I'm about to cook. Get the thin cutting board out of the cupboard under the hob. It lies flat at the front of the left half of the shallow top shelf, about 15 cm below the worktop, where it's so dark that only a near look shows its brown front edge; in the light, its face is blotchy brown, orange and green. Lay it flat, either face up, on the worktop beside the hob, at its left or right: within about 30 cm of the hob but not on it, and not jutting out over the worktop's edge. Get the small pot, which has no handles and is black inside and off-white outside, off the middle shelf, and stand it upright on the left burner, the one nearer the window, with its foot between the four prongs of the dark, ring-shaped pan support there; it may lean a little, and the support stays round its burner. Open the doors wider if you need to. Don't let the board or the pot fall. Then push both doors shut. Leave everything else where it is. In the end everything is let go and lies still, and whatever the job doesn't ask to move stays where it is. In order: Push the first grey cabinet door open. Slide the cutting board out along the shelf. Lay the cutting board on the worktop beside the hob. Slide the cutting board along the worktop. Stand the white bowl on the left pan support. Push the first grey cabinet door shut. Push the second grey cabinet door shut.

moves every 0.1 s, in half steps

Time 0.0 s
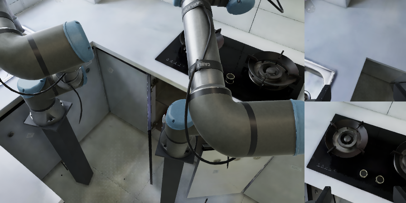C552 R563646466513588546597497476087 L383645513511587547597500478088

L513510494498506502460
L524518488499510504460
L556544472498524511460
L579560462496534515460
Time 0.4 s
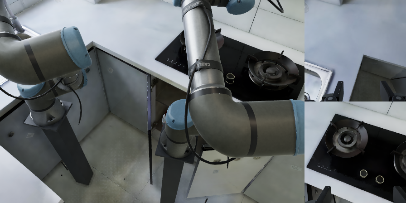C552 R563646466513588546597497476087 L390650510512588545595503469052

L603578450495546519460
L611582446496550521460
L616588441495554519466
L615590440495556519483
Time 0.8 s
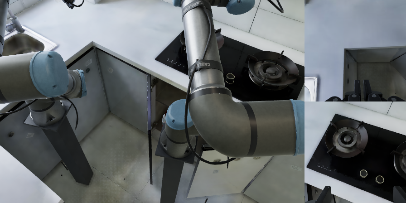C552 R563646466513588546597497476087 L410665500514591538579513440005

L613590440497556517493
L615590440497556517500
L615590440496556515500
L615590438496558513500
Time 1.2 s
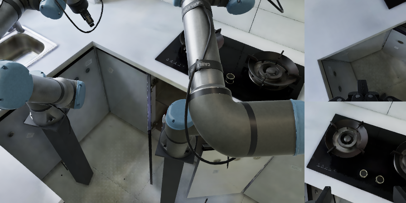C552 R563646466513588546597497476087 L431682489517594530551518416001

L611590436498558513500
L610590434498556513500
L610590434500556512500
L612590434500556510500
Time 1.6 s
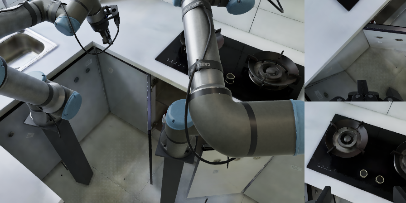C552 R563646466513588546597497476087 L451698477520595523516520403001

L610592434502556510500
L610592432502554510500
L608594433504552510500
L606594431504552510500
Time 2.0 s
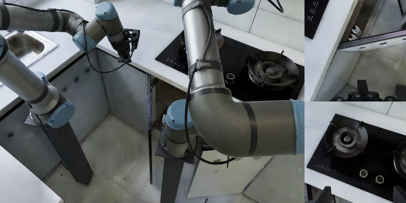C552 R563646466513588546597497476087 L472715465521596517481521404001

L604596431506552509500
L602596432506550509500
L600600432507548507500
L596604433509548507500
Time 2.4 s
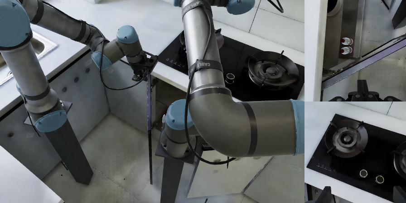C552 R563646466513588546597497476087 L490733453521597515451523416001

L586612434509548507500
L580618435509548507500
L561618441509542507500
L548614447509538505500
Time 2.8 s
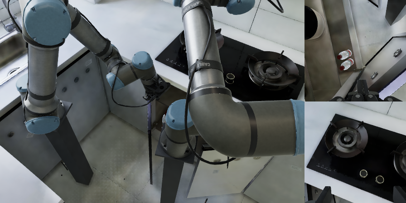C552 R563646466513588546597497476087 L504754441521597514428525435001

L528584463507526505500
L518558475505518503500
L508524490502508502500
L503512495
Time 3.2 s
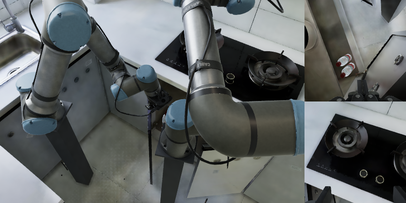C552 R563646466513588546597497476087 L506764437521597515421525444001

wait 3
L494500499
L488500500
L471500499
L462498503
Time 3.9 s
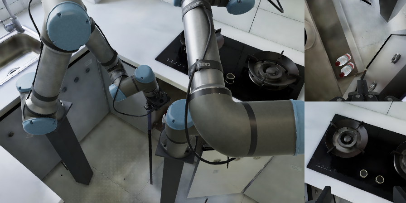C552 R563646466513588546597497476087 L503764437521597515421525444001

L444496506
L435496511
L419498522
L412500529
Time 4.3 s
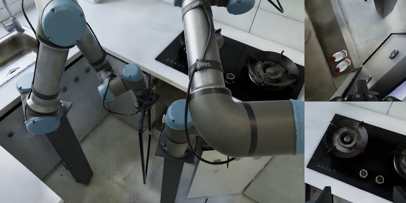C552 R563646466513588546597497476087 L491764439521597515421525444001

L407500538
L410498544
L421498548
L430498551
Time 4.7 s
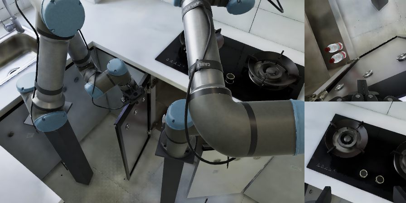C552 R563646466513588546597497476087 L475764447521597515421525444001

L447498544
L456498540
L469498532
L475498529
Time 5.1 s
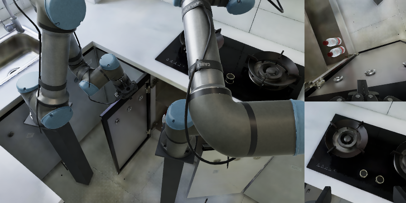C552 R563646466513588546597497476087 L467764454521597515421525444001

L483498521
L487500517
L493500509
L497500505
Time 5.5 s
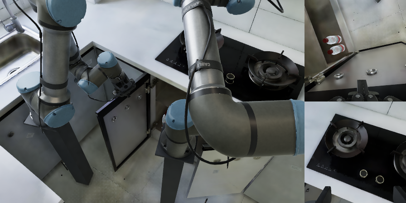C552 R563646466513588546597497476087 L465764457521597515421525444001

hold
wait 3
L507498495507502503500
L516496487513506506500
L534496476533514515500
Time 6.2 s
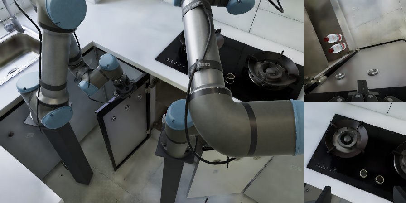C552 R563646466513588546597497476087 L467764455518596520419526447001

L547498468546520522500
L556510462566528529500
L556522462572530530500
L561536465580530529540
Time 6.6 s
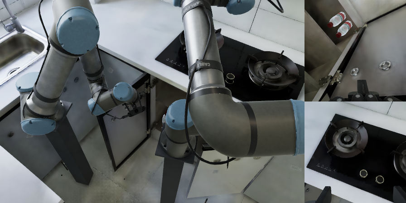C552 R563646466513588546597497476087 L476766449509583555408527473001

L568542470581528525540
L588546483569510490540
L602548493556498458540
L601548511528490428533
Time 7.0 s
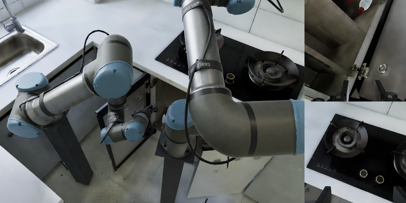C552 R563646466513588546597497476087 L493774447518552583411544492047

L591548521511494425520
L602544541494500418508
L620542550489504415500
L632528569490504417500
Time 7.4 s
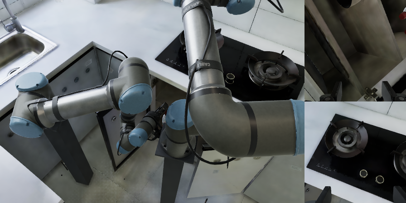C552 R563646466513588546597497476087 L514782454542538583445583490061

L629516577491504424500
L613506580502500431500
L595504571509498434500
L561502548512496451500
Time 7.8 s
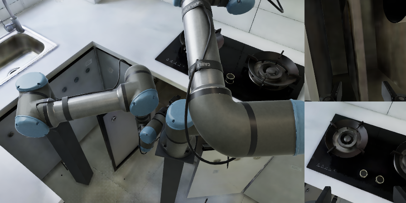C552 R563646466513588546597497476087 L534784468554515583486599492061

L538502530509498468500
L514500512504498487500
L507502505501500494500
hold
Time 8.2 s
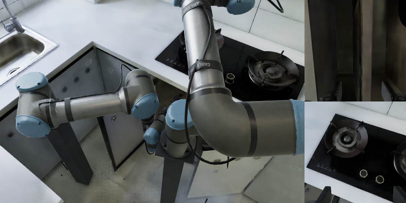C552 R563646466513588546597497476087 L537784470555507583496600494061

hold
hold
hold
L510506512500496500500
L521512525500494500500
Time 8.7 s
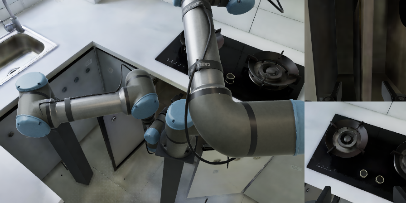C552 R563646466513588546597497476087 L538784472554507584496600494061

L539524550500488500500
L550532564500484500500
L553528574500488500500
L548522569
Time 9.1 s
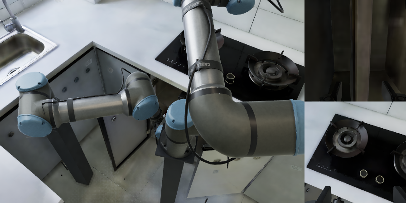C552 R563646466513588546597497476087 L547789483547507588497600494061

L544512566
L543510562
L528512544
L516518524
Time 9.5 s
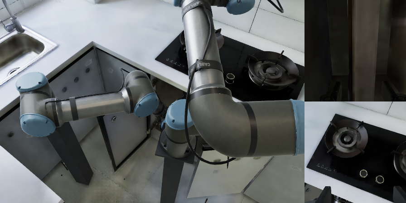C552 R563646466513588546597497476087 L554790493547507588497600494061

L505514505
L502506502
hold
hold
hold
hold
hold
L500502500
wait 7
L500512500
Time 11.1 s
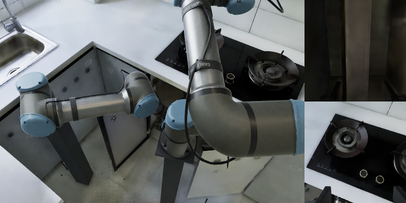C552 R563646466513588546597497476087 L554792493547507588497600494061

L500512500
L500512500
L500506500
L493506493
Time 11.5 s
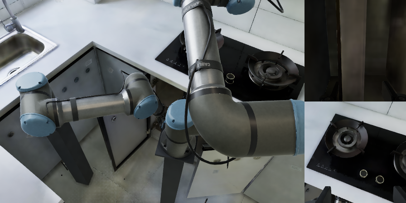C552 R563646466513588546597497476087 L555793493548506588497600494061

L487506484
L482504477
L481506471
L475504464
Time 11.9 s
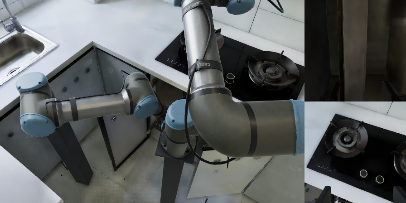C552 R563646466513588546597497476087 L553793492547506588497600494061

L500500500
L500500500
L509498517
L495502495
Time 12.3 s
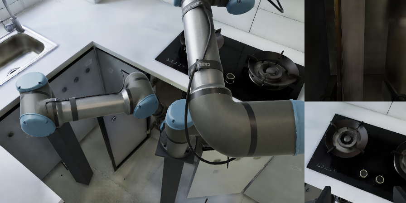C552 R563646466513588546597497476087 L553793492547507588497600494061

hold
hold
L500498498500500500460
L500498498500500500460
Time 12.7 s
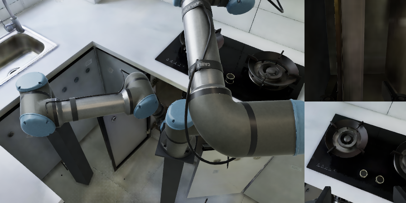C552 R563646466513588546597497476087 L553792492547506588497600494055

L500498498500500500460
L500500500500500500460
L500500500500500500463
L498504498500500502467
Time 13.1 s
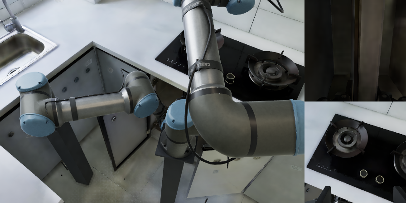C552 R563646466513588546597497476087 L553789492547505588500600495029

L498508498500500502472
L498508498498500502472
L498508498498500502472
L498508498
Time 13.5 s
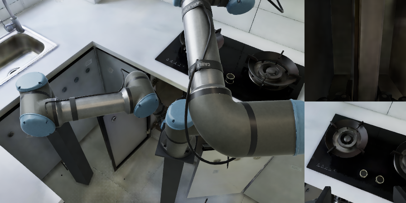C552 R563646466513588546597497476087 L553789492547505588499600495029

L498508498
L498508498
L498508498
L498508498
L498508498
L498508498
L498508498
L498508498500500502514
L498508498500500502512
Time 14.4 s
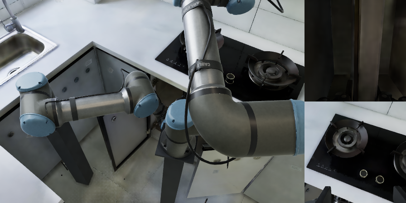C552 R563646466513588546597497476087 L553789492547505588499600495032

L498508498498500502512
L498504498498500500507
hold
hold
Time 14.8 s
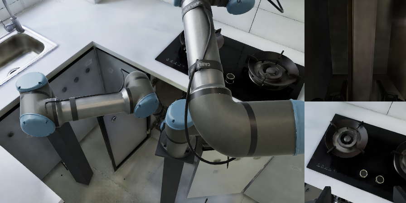C552 R563646466513588546597497476087 L553790492547506588498600494041

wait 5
L500502500500500502500
L500508500499500506500
L500508500499500506500
L500504500
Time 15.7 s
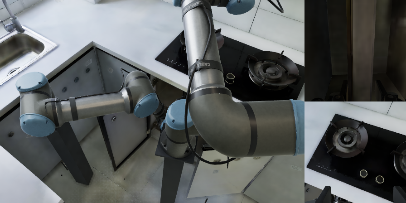C552 R563646466513588546597497476087 L553790492547507588497600494041

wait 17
L498504498
L495504495
L494502491
L492502491
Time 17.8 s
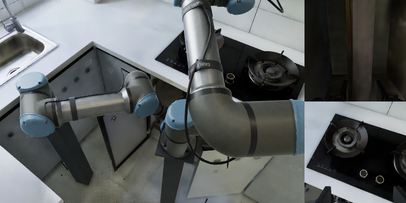C552 R563646466513588546597497476087 L552790491547507588496600494041

L495502495
L495502497
L497502494
L495502495
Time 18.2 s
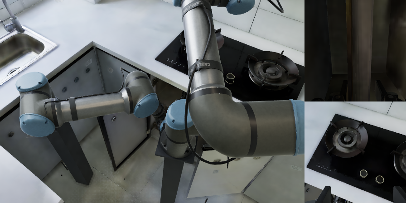C552 R563646466513588546597497476087 L552790490547507588496600494041

L495502495
L495502495
L497502494
L497502494
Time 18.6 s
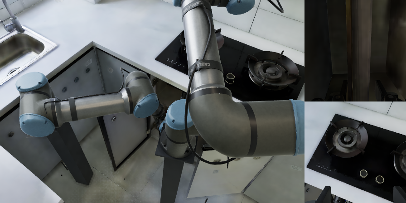C552 R563646466513588546597497476087 L551790489547507588496600494041

L497502496
L495502495
L495502495
L495502497
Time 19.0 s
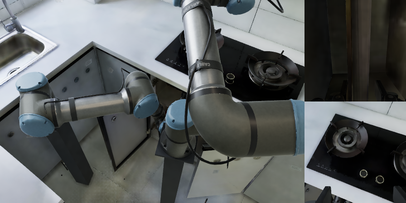C552 R563646466513588546597497476087 L550790489547507588496600494041

L497502496
L497502496
L497502494
L495504497
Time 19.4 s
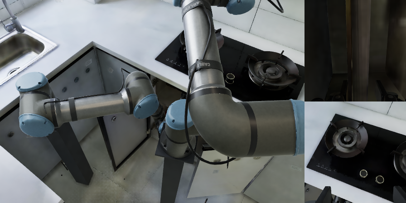C552 R563646466513588546597497476087 L550790488547507588496600494041

L497504496
hold
hold
hold
L500500500
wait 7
L497500496
L495500493
L495500493
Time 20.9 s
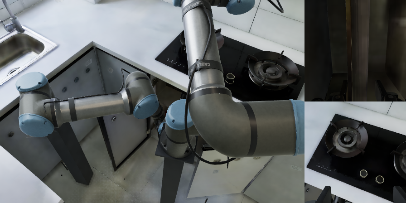C552 R563646466513588546597497476087 L550790487547507588496600494041

L495500493
L495500495
L495500493
L497500494
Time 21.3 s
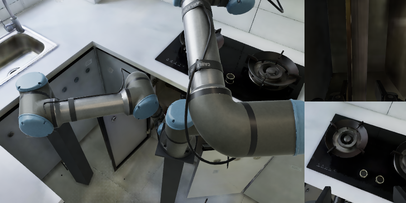C552 R563646466513588546597497476087 L549790486547507588496600494041

L497500494
L497500494
L495500495
L495500495
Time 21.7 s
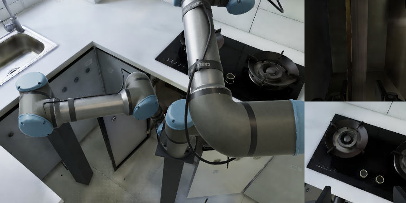C552 R563646466513588546597497476087 L548790485547507588496600494041

L495498497
L497500496
L497500496
L497500496
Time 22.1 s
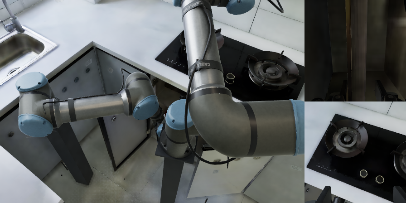C552 R563646466513588546597497476087 L548790484547507588496600494041

L497500496
L497500496
L497500494
L497500496
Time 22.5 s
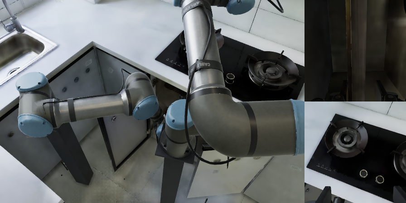C552 R563646466513588546597497476087 L547790483547507588496600494041

hold
hold
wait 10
L500484500
L500468500
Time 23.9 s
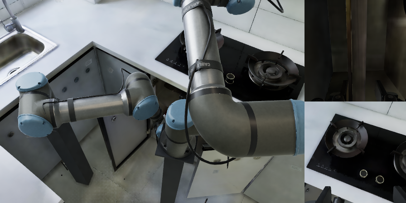C552 R563646466513588546597497476087 L547789483547508588496600494041

L497468496507500495500
L495478493515500491500
L497494492513500494460
L497500496506500499460
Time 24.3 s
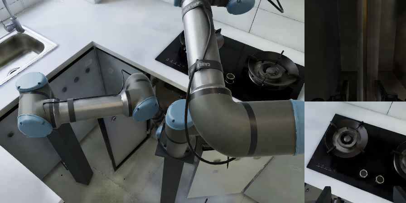C552 R563646466513588546597497476087 L547786482547500588499600500033

L500502500500500500460
L498500500500500500476
L498500500500500500492
L498500500500500500495
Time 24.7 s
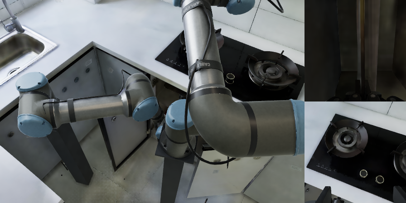C552 R563646466513588546597497476087 L546786482547500588499600500006

L500500502500500500495
L500500502500500500495
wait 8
L494492489500504500495
L486484480500508500495
L468466455498516500495
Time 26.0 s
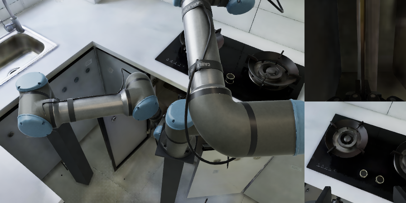C552 R563646466513588546597497476087 L544784480550501587499600500006

L457452436496522501495
L441436417489524506495
L434430412482522511495
L432420414467512522495
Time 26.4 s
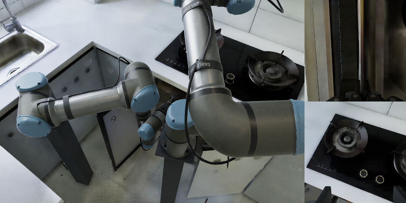C552 R563646466513588546597497476087 L533774466561511578492599492006

L436414424456506530495
L447412440449502535495
L453414451445502534495
L451414452444506530495
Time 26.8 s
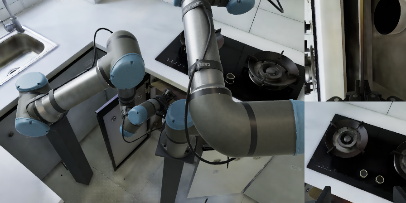C552 R563646466513588546597497476087 L524759455556548567471587461006

L442410447444508528495
L434410436458512526495
L433406430470512524495
L434404426486510515495
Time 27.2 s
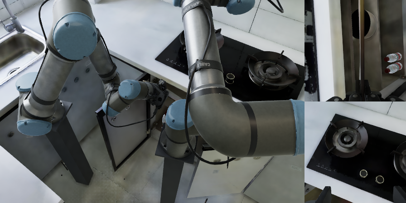C552 R563646466513588546597497476087 L512743443550572548455569443006

L439398427495504509495
L438392446512498500495
L435386465521492494495
L434400519532492486495
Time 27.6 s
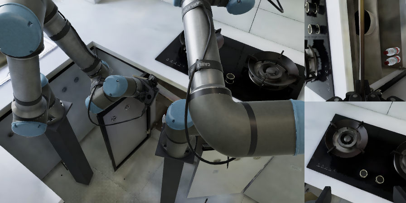C552 R563646466513588546597497476087 L500723435549568554456573448006

L438416562535494482495
L452452608529498481495
L464478620521502482495
L472504631516506485495
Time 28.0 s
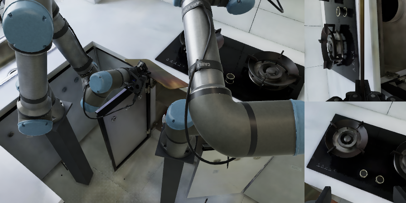C552 R563646466513588546597497476087 L492714453556551565466586461006

L472512631518506487495
L472522631516508487495
L469528629516508485495
L458536623517510483495
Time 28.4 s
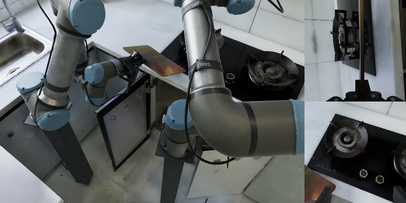C552 R563646466513588546597497476087 L487718477564539567473592472006

L451540616519510482495
L438542602521510480495
L430540591520510476495
L416544575524502474495
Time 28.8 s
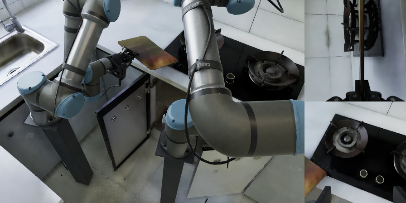C552 R563646466513588546597497476087 L475725496572520567485598486006

L404546567525496471495
L399554562522482474495
L397560564516474477495
L419558561508468486495
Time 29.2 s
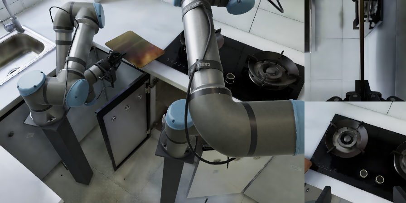C552 R563646466513588546597497476087 L457735508565500576502600499006

L437554560503470493495
L465540547500476502495
L478534536501482506495
L490526524501488506495
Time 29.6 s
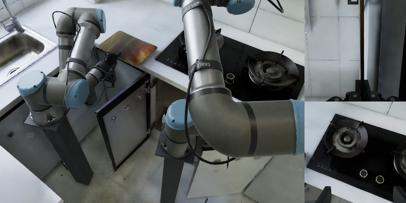C552 R563646466513588546597497476087 L450743517553499585501600500006

L490524522501490506495
L494514513
L499506504
hold
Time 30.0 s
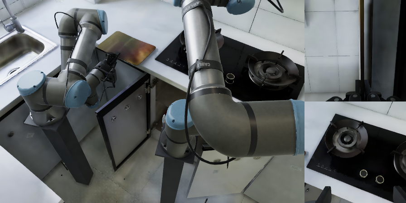C552 R563646466513588546597497476087 L449745519550500587499600501006

hold
hold
hold
L500508500
L500514500
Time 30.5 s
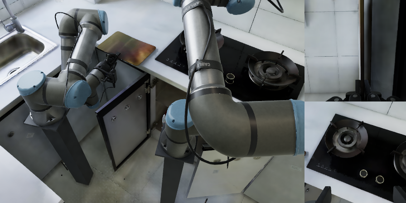C552 R563646466513588546597497476087 L449746519550500586499600500006

L500512500500500500535
L500504500500500500535
L500500500500500500535
L500500500500500500522
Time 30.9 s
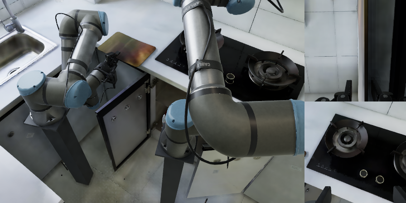C552 R563646466513588546597497476087 L449747519550500586499600500036

L500500500500500500509
hold
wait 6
L492498487498500500500
L485494472
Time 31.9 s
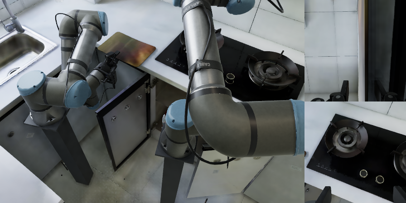C552 R563646466513588546597497476087 L449747518550500586499600500041

L476490455494500503500
L473488450494500503500
L479478463492500503500
L491470481494500503500
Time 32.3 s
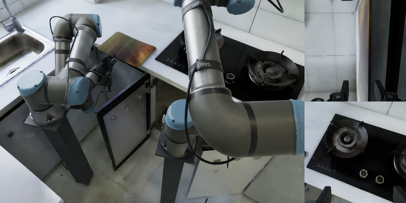C552 R563646466513588546597497476087 L445744510550504586497600496041

L505476505493502505500
L509490517489502506500
L517498526485502509500
L517498528483500509500
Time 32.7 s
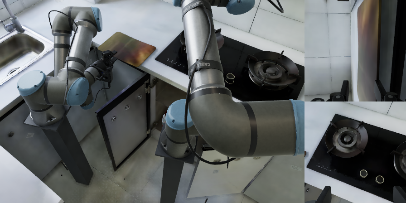C552 R563646466513588546597497476087 L447742513551513585493599489041

L519498529484500511500
L519498529484502511500
L519498527486502511500
L517498526487502508500
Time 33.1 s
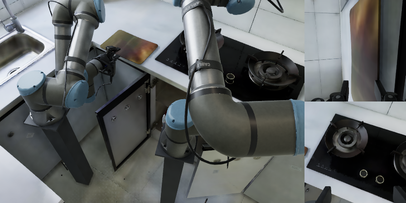C552 R563646466513588546597497476087 L450742519550525583486597479041

L508498513492500503500
L503498506
hold
hold
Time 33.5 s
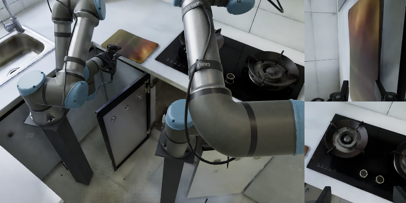C552 R563646466513588546597497476087 L451742520550527582485596477041

hold
L500500502498500502500
L502498502
L503496504496500503500
hold
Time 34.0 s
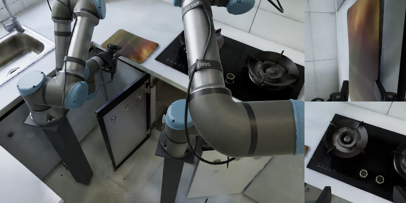C552 R563646466513588546597497476087 L451741520550529582484596475041

L503498504
hold
L503498504
L503498504
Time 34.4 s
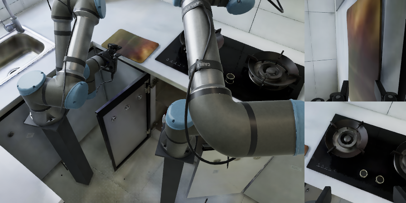C552 R563646466513588546597497476087 L451741521549530582484595475041

L503498504
L503500504
L503498506
L503498506
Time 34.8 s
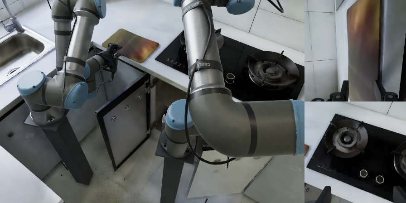C552 R563646466513588546597497476087 L452742522549530582484595475041

L502498502
hold
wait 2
L506500509496500503500
L511500516493502505500
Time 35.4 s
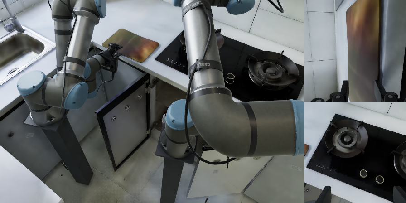C552 R563646466513588546597497476087 L452742523549531581483595473041

L514500524489502508500
L515500526489502508500
L517500526487500508500
L516500524489500506500
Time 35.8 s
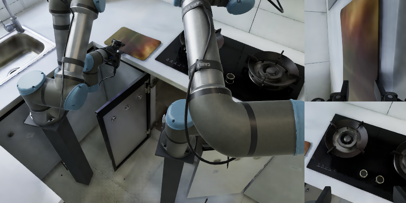C552 R563646466513588546597497476087 L455742527548540578479592466041

L511498514492500503500
L503498508
hold
hold
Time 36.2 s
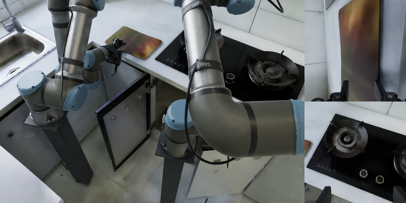C552 R563646466513588546597497476087 L456742528548542577478591464041

hold
L496486490
L493474481
L513464445497504509500
L535464419493508517500
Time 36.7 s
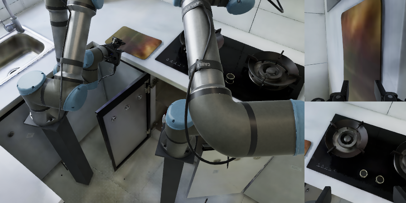C552 R563646466513588546597497476087 L457738522548544576475590464041

L561470384490516526500
L568476375491520530500
L579494369491524532500
L585506372492524534500
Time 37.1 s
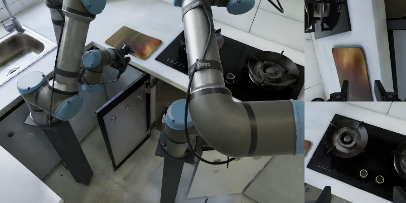C552 R563646466513588546597497476087 L470735500547558567454580463041

L590526377492526534500
L593534378494528536500
L588556387494530538500
L587568394495530539500
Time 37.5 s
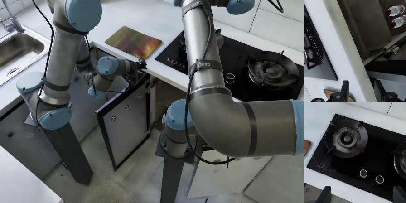C552 R563646466513588546597497476087 L486742478543571556430565470041

L582592411495528543500
L577606420496528545500
L572622437494526546500
L570628447493524544500
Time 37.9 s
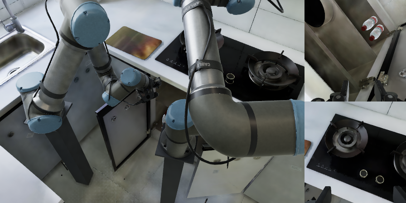C552 R563646466513588546597497476087 L501762464529584546411541482041

L573632465495522541500
L574634471495520539500
L578632484496518535500
L582632492495516531500
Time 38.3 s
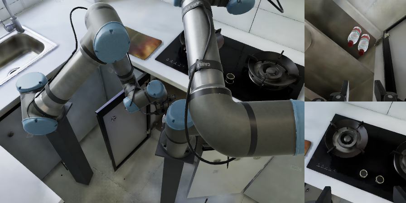C552 R563646466513588546597497476087 L515786460514590541402518492041

L586628505500516522500
L590624513503514516500
L599614523513514506500
L607606530522514500500
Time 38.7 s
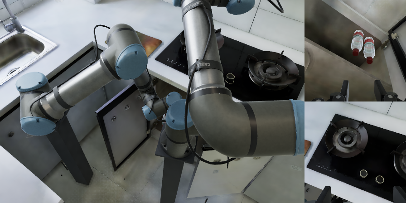C552 R563646466513588546597497476087 L533808463510589544401510502041

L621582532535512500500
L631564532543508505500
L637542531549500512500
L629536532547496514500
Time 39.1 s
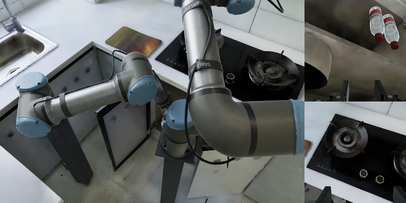C552 R563646466513588546597497476087 L557818470509575566400505508041

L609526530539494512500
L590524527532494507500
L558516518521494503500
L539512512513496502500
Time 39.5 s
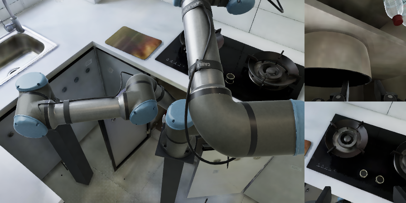C552 R563646466513588546597497476087 L573821474503561579400500504041

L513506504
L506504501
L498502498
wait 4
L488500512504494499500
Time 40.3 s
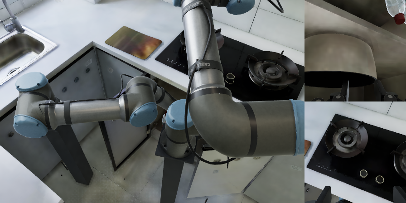C552 R563646466513588546597497476087 L574822475502560580400499504041

L478498526506486501500
L465508547508478501500
L462516559508476501500
L471536558506484499500
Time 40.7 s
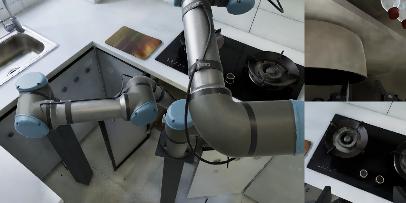C552 R563646466513588546597497476087 L568823483493556582400499492041

L484548547502494500500
L494552536
L495544531
L497526519500500500460
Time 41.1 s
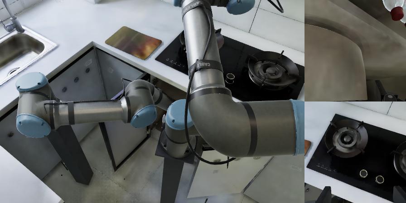C552 R563646466513588546597497476087 L567831489492556583400500490041

L497512509500500500460
L498504500500500500461
L496504501500500502476
L496504501500500502491
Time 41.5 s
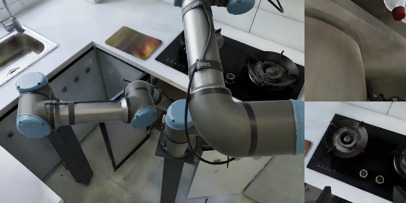C552 R563646466513588546597497476087 L567831490492556583400500490010

L496504501500500502491
L498506500498500500491
L498506500
L498506500
L496506501
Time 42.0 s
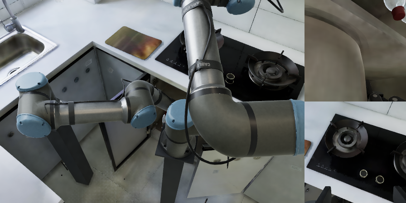C552 R563646466513588546597497476087 L567831490492556583400500490010

L496506501
L498504500
L498504500
L498504500
L498504500
L498504500
L498504500
L498504500
L498504500
L491502497
L485500494500504500491
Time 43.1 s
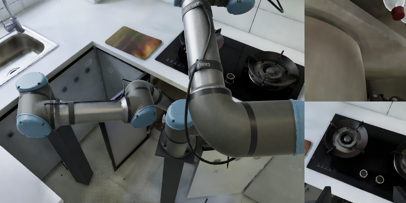C552 R563646466513588546597497476087 L566831490492556583400500491010

L468490489497510496491
L457480485495518493491
L439464478492524491491
L435454475492530489492
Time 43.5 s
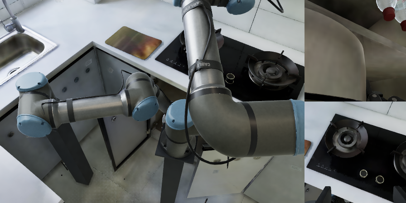C552 R563646466513588546597497476087 L557828486504559581400504503009

L420448461495536493492
L413446452495542497492
L401448430498542500492
L396450416498540500492
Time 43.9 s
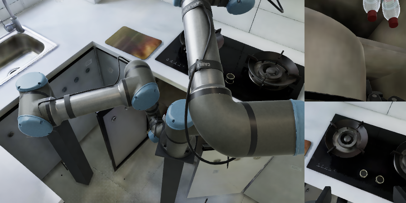C552 R563646466513588546597497476087 L540819476525561575404506528009

L398454402500528498492
L401456395500520498492
L406450392502508498492
L404444393
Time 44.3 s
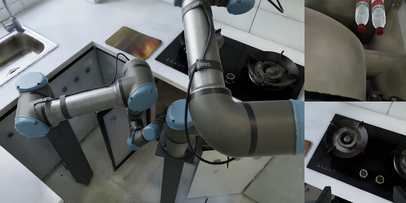C552 R563646466513588546597497476087 L521811456534561572408506539009

L410428400502496498492
L411416408500494498492
L421392432500490498492
L430376449500486500492
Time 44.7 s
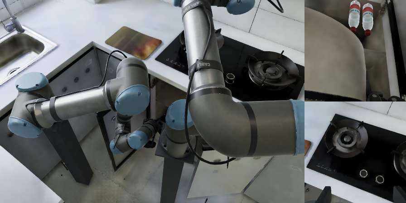C552 R563646466513588546597497476087 L505795441531561573406506535009

L447360485500486500492
L458354505500490500492
L469352534500500498492
L475352543500506498492
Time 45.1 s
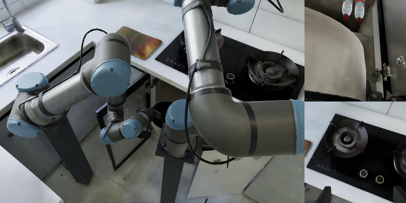C552 R563646466513588546597497476087 L497768442528561574405506531009

L486352549500518498492
L496350545500526500492
L512352549500536500492
L523354553500540500492
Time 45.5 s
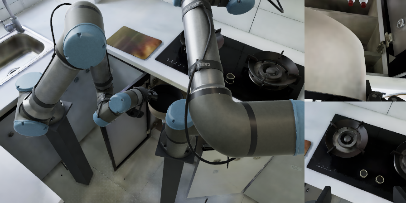C552 R563646466513588546597497476087 L497741451541561568412506547009

L542370570500538498492
L555382584500534498492
L568404600500530500492
L574412609500526500492
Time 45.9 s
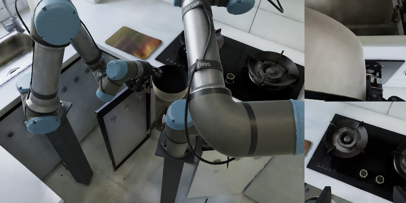C552 R563646466513588546597497476087 L507721466555561557425506565009

L579428616500524500492
L579432618500522498492
L580442620500524498492
L580446622500524498492
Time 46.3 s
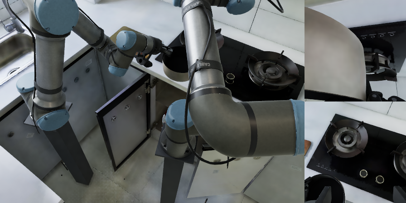C552 R563646466513588546597497476087 L522709488563561548435507576009

L583458626500524500492
L583468628500524500492
L583482630500524500492
L581492630500524500492
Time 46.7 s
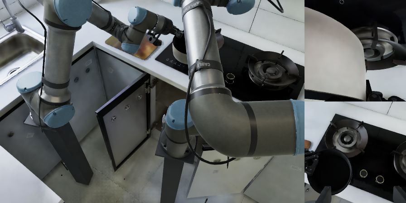C552 R563646466513588546597497476087 L537704511570561538448507585009

L581510630500524500492
L581522630500524500492
L579538628500524500492
L579544626500522500492
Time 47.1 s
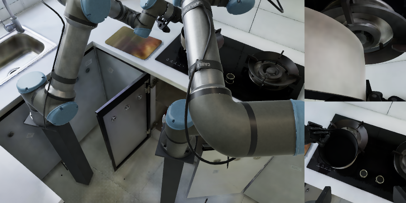C552 R563646466513588546597497476087 L553708535575561527462507592009

L568546614500520500492
L560542601500518500492
L543534574500514500492
L532526557500510500492
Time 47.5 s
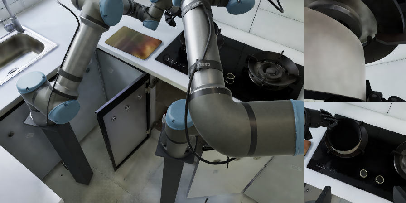C552 R563646466513588546597497476087 L563715551577561519472506596009

L523518539498506500492
L518516535500504500492
L509510519
L504504510
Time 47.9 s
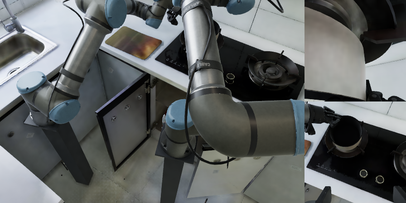C552 R563646466513588546597497476087 L566718556577561517474506596009

hold
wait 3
L502500502498506500492
L507502503498512500492
L513504504500520500492
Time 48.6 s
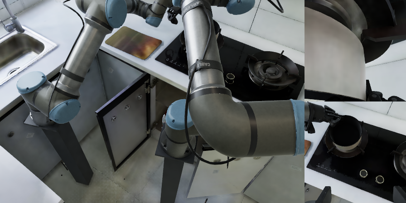C552 R563646466513588546597497476087 L567718557578561512479507597009

L517506503500522500492
L515504504500522500492
L511504502500518500492
L507502503500510500492
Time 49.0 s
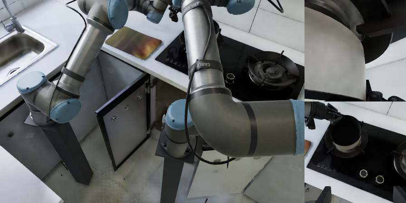C552 R563646466513588546597497476087 L570718557579561503491507599009

L502502502
hold
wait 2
L498504500
L500506500
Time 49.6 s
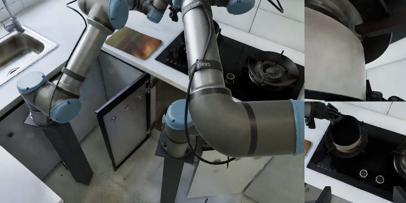C552 R563646466513588546597497476087 L570719557579561502492507599009

L500506500
L500506500
hold
L500506500
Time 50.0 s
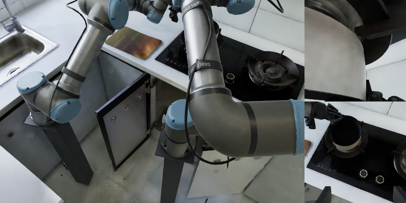C552 R563646466513588546597497476087 L570719557579561502492507599009

L500506500
L500506500
L500506500
L500506500
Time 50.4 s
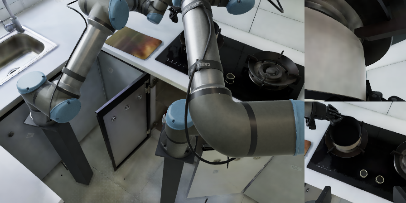C552 R563646466513588546597497476087 L570720557579561502492507599009

L500508500
L500506500
L500508500
L500508500
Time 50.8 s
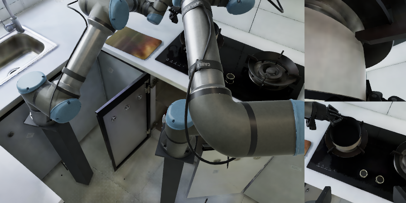C552 R563646466513588546597497476087 L570721557579561502492507599009

L500506500
L500506500
L500506500
L500506500
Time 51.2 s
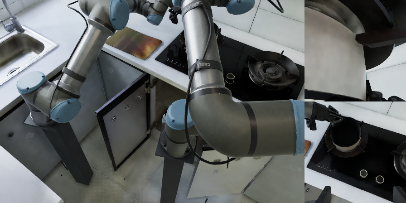C552 R563646466513588546597497476087 L570722557579561502492507599009

L500506500
L500506500
L500508500
L500510498
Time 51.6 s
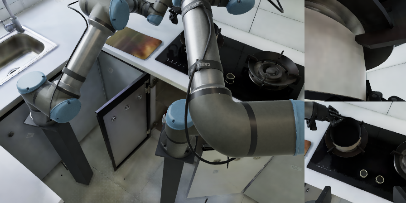C552 R563646466513588546597497476087 L570722557579561502492507599009

L500512498
L498512498
L498512498
L500500500
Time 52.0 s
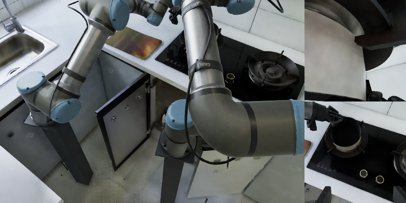C552 R563646466513588546597497476087 L570723557579561502492507599009

hold
hold
hold
hold
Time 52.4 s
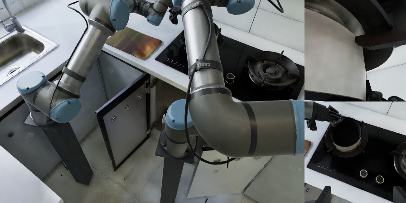C552 R563646466513588546597497476087 L570723557579561502492507599009

R506512489500498500460 L500500500502500500528
R510522478498498502460 L500500500502500500528
R526552451497494505460 L500500500502500498528
R535572433497492507460 L500500498500500498517
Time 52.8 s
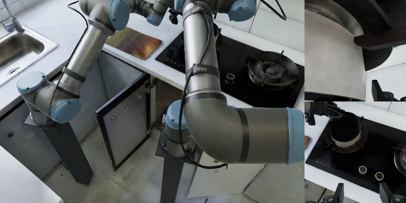C552 R566652461511589545598499479049 L570722558580561502492506599035

R548594411497490507460 L493484497
R548600402499492506460 L484472499
R551606398499494506472 L456446489496498503500
R549608398499494504487 L433432479493498505500
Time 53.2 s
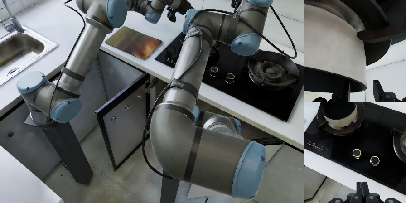C552 R575670443505590544599503484002 L565717556579561502491508599037

R549606398 L399428457488494510500
R547608396500498502500 L381436443486490513500
R547606396 L364456430486488515464
R545608397501500504500 L364470428489488516464
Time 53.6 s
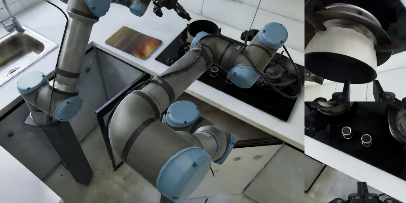C552 R584690424503590544599504485001 L543707545573568501484516598028

R545608397 L367498422493490517465
R543610397 L370516417497490519481
R543610395502500500500 L374540414499492520500
R541610396 L376546416502494522500
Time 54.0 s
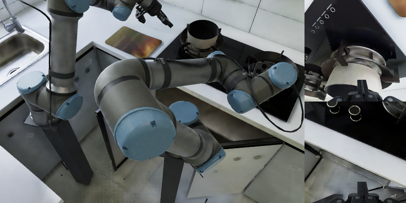C552 R592710405502590544599505485001 L519711530564577503477516596001

R539612396504500497500 L380556417504496524500
R538614400 L382558417506498523500
R536618402506498497500 L384562415506498521500
R535622407506498497500 L386564414506498521500
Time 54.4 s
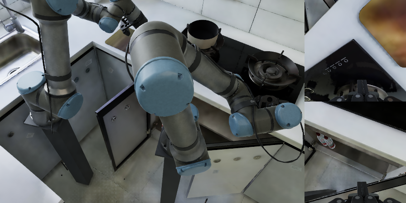C552 R599731387504588547599503486001 L497722514552585506473509596001

R531632422509494494500 L388566414506500521500
R527638434509494494500 L388568416506500523500
R520636462513492496500 L390570415506502523500
R515628481514492498500 L392574415504500524500
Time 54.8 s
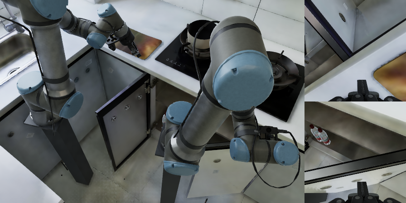C552 R604756376505585553599501490001 L477735498539592509473502596001

R510594498512492498500 L396578412502502522500
R506566501508496497500 L400582412502502522500
R504528501 L407586408500504522500
R502512500 L415590405498506523500
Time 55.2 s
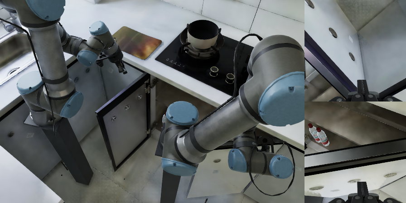C552 R605767376504582557600500492001 L459751482525596509474498597001

L433590404494506521500
L446586408493506517500
L466562433492504514500
L477542451495504509500
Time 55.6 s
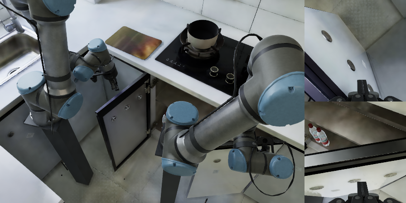C552 R605767376504582557600500492001 L449765467515599504478499597001

L492516479
L496508489
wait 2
R499500508 L505498495
R498500514 L508496490
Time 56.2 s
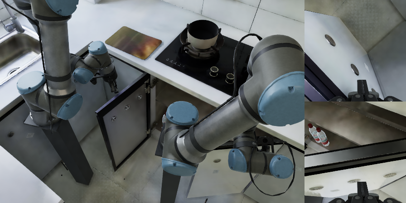C552 R605767377505582557600499492001 L449766464513599504479499598001

R494500534502500502500 L521494478500498498500
R491502544506502501500 L529492471
R489504567512506500500 L547496457502492489500
R489506577518512499500 L557500452503486483500
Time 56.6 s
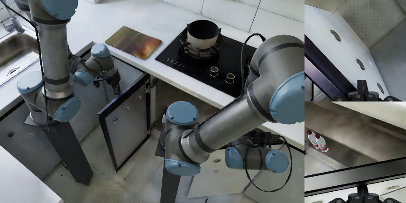C552 R605767384506580560600499491001 L455765459517598505475499597000

R491506591522514498500 L573506443504482477500
R500500500500500500500 L500500500500500500500
R500500500500500500500 L500500500500500500500
R507488472493496497500 L490496512
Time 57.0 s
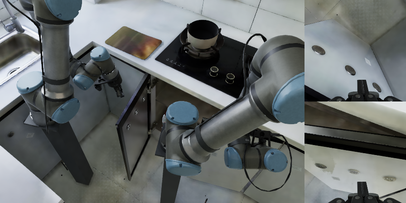C552 R605766386508579561599499489001 L458765456520598507472499596001

R498500513 L520502484501494494500
hold
hold
hold
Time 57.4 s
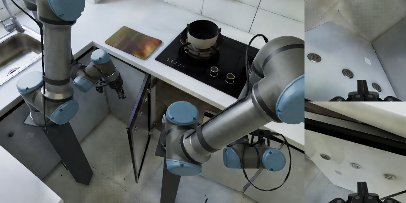C552 R605766387508578562599498489001 L460766455522597507470500596001

hold
hold
hold
hold
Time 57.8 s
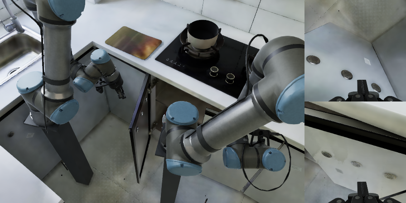C552 R605766387508578562599498489001 L460766455522597507470500596001

hold
R500502510502502502500 L507500495
R497502519504502501500 L514500487501498496500
R497502541510506500500 L534502476503494491500
R495504556514508500500 L547502468504490487500
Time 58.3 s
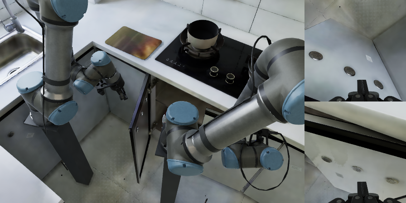C552 R604766392509576564599499487001 L463766453525596509468500595001

R499506565518510499500 L557502466504488487500
R501506565516510499500 L556502470504488487500
R505504554514508498500 L547502478503490491500
R504504544510506500500 L539502481503494493500
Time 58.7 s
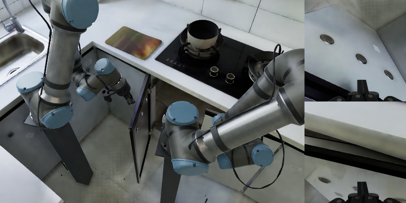C552 R605767403514569571598500481001 L473766447531594513461500592001

R508502533510504498500 L531502489503496493500
R507500531508504499500 L529502491503496493500
R511500529508504499500 L533502492503492493500
R511500527506504499500 L543502489505492493500
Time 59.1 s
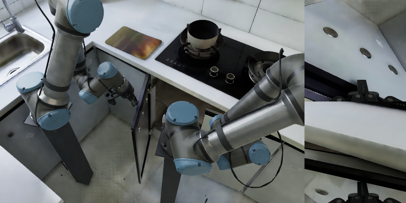C552 R606768408516566574598500478001 L479766446535592516458500591001

R513502526508504499500 L561502487506488489500
R511500527508504499500 L573502489507488485500
R510500521506504499500 L586502495509484482500
R507500517 L589504499509484484500
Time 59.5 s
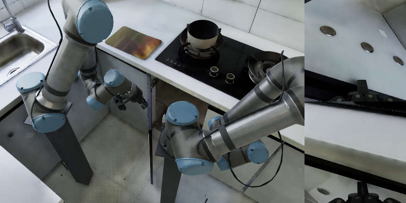C552 R608768412519563576597501476001 L492766444541588524450500586001

R506500509 L592504504509484484500
R503500506 L591502511511484484500
L589502519511484484500
L588502525511482484500
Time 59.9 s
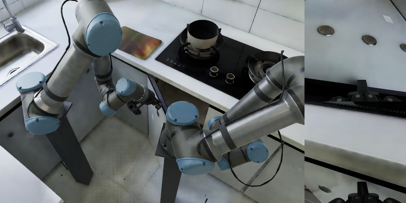C552 R608768413519563576597501475001 L509767447547581534441500581001

L585504532511484484500
L582504539513484483500
L575504544514484485500
L569504545512484488500
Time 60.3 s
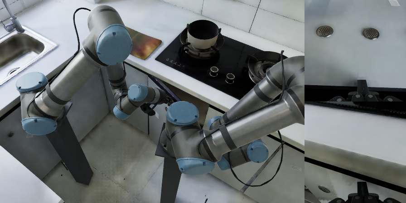C552 R608768413519562576597501475001 L523767455551573546433500574001

L558504543510486490500
L550504540508488490500
L534504531507492493500
L524502522505494495500
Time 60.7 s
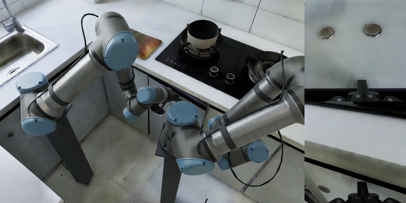C552 R608768413519562576597501475001 L532768461551567553428501569001

L515502516506496497500
L515500514504496497500
L509502507
L504500501
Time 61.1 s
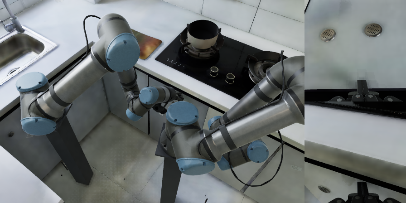C552 R608768413519562576597500475001 L534768464551566556426500567001

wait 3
L500502500
L500502502
R502500502 L502502502
hold
L502500502
R500500502
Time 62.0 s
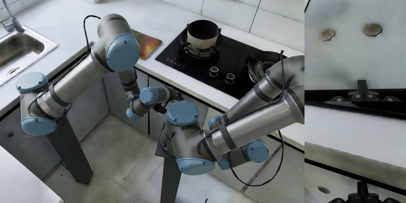C552 R609768413519562576597500475001 L534768464551566556426500567001

L503500504
L503500504
R500500502 L503500504
hold
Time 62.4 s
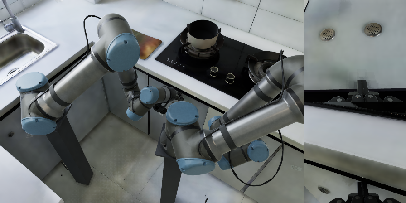C552 R609768413519562576597501475001 L534768464551566556426500567001

R500500500 L500500500
L500500500
R500500498
R497498496
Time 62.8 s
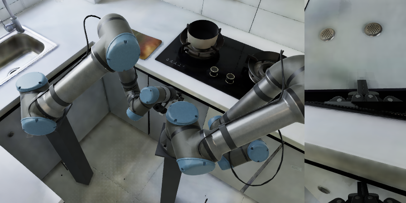C552 R609768413519562576597500475001 L534768464551566556426500567001

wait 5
L500500502
hold
L502500502
L502500502
hold
L502500502
hold
L503500504
hold
hold
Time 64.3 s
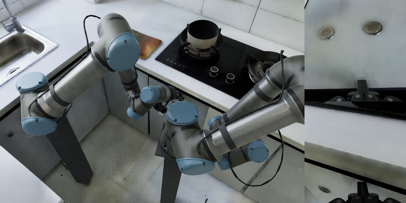C552 R609767413519562576597500475001 L535768465551566556426500567001

L500500500
hold
L498498498
hold
L497496496
L500496498
L500496498
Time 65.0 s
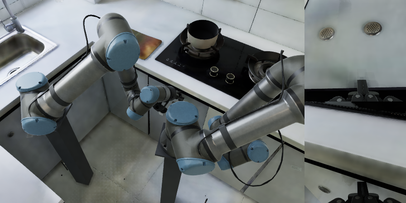C552 R609767413519562576597500475001 L534767465551566556426500567001

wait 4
R504490485 L488484492
R507478470 L475470486
R512456441500500500540 L455444475500500500540
R516446426500500500540 L444430469500500500540
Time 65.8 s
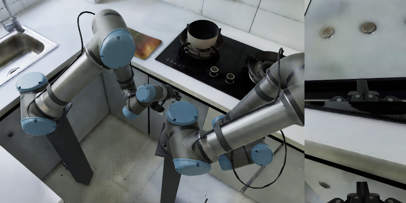C552 R610763406518563576597501476009 L529761462551566555426500567008

R514448431500500498540 L448432470500500500540
R511460447500500498540 L459448477500500500540
R506480475500500500540 L480474489500500500540
R506490489500500500540 L491490495500500500540
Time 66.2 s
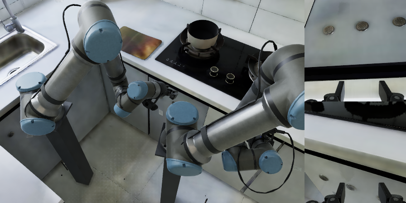C552 R611756397519563576597501475057 L522752458551566555426500567060

R502500502500500500536 L500500500500500500536
R502500500500500500524 L500502500500500500522
R502500500500500500512 L500502500500500500509
hold
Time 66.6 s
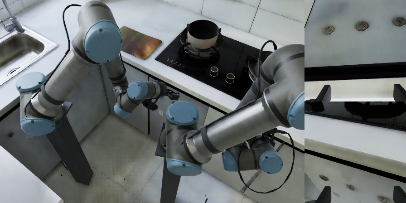C552 R611756397519563576597501475088 L522752458551566555426500567088

hold
hold
hold
hold
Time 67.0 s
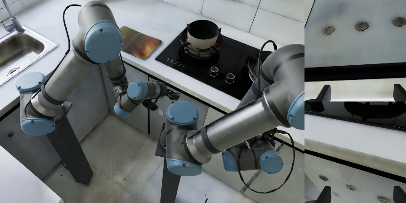C552 R612756397519563576597501475088 L522752458551566555426500567088

hold
hold
hold
hold
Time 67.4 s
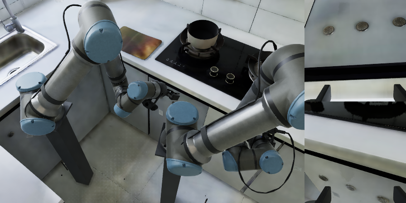C552 R612756397519563576597501475088 L522752458551566555426500567088

hold
hold
hold
hold
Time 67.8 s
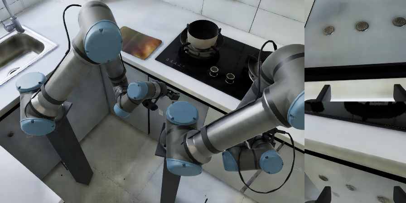C552 R612756397519563576597501475088 L522752458551566555426500567088

done
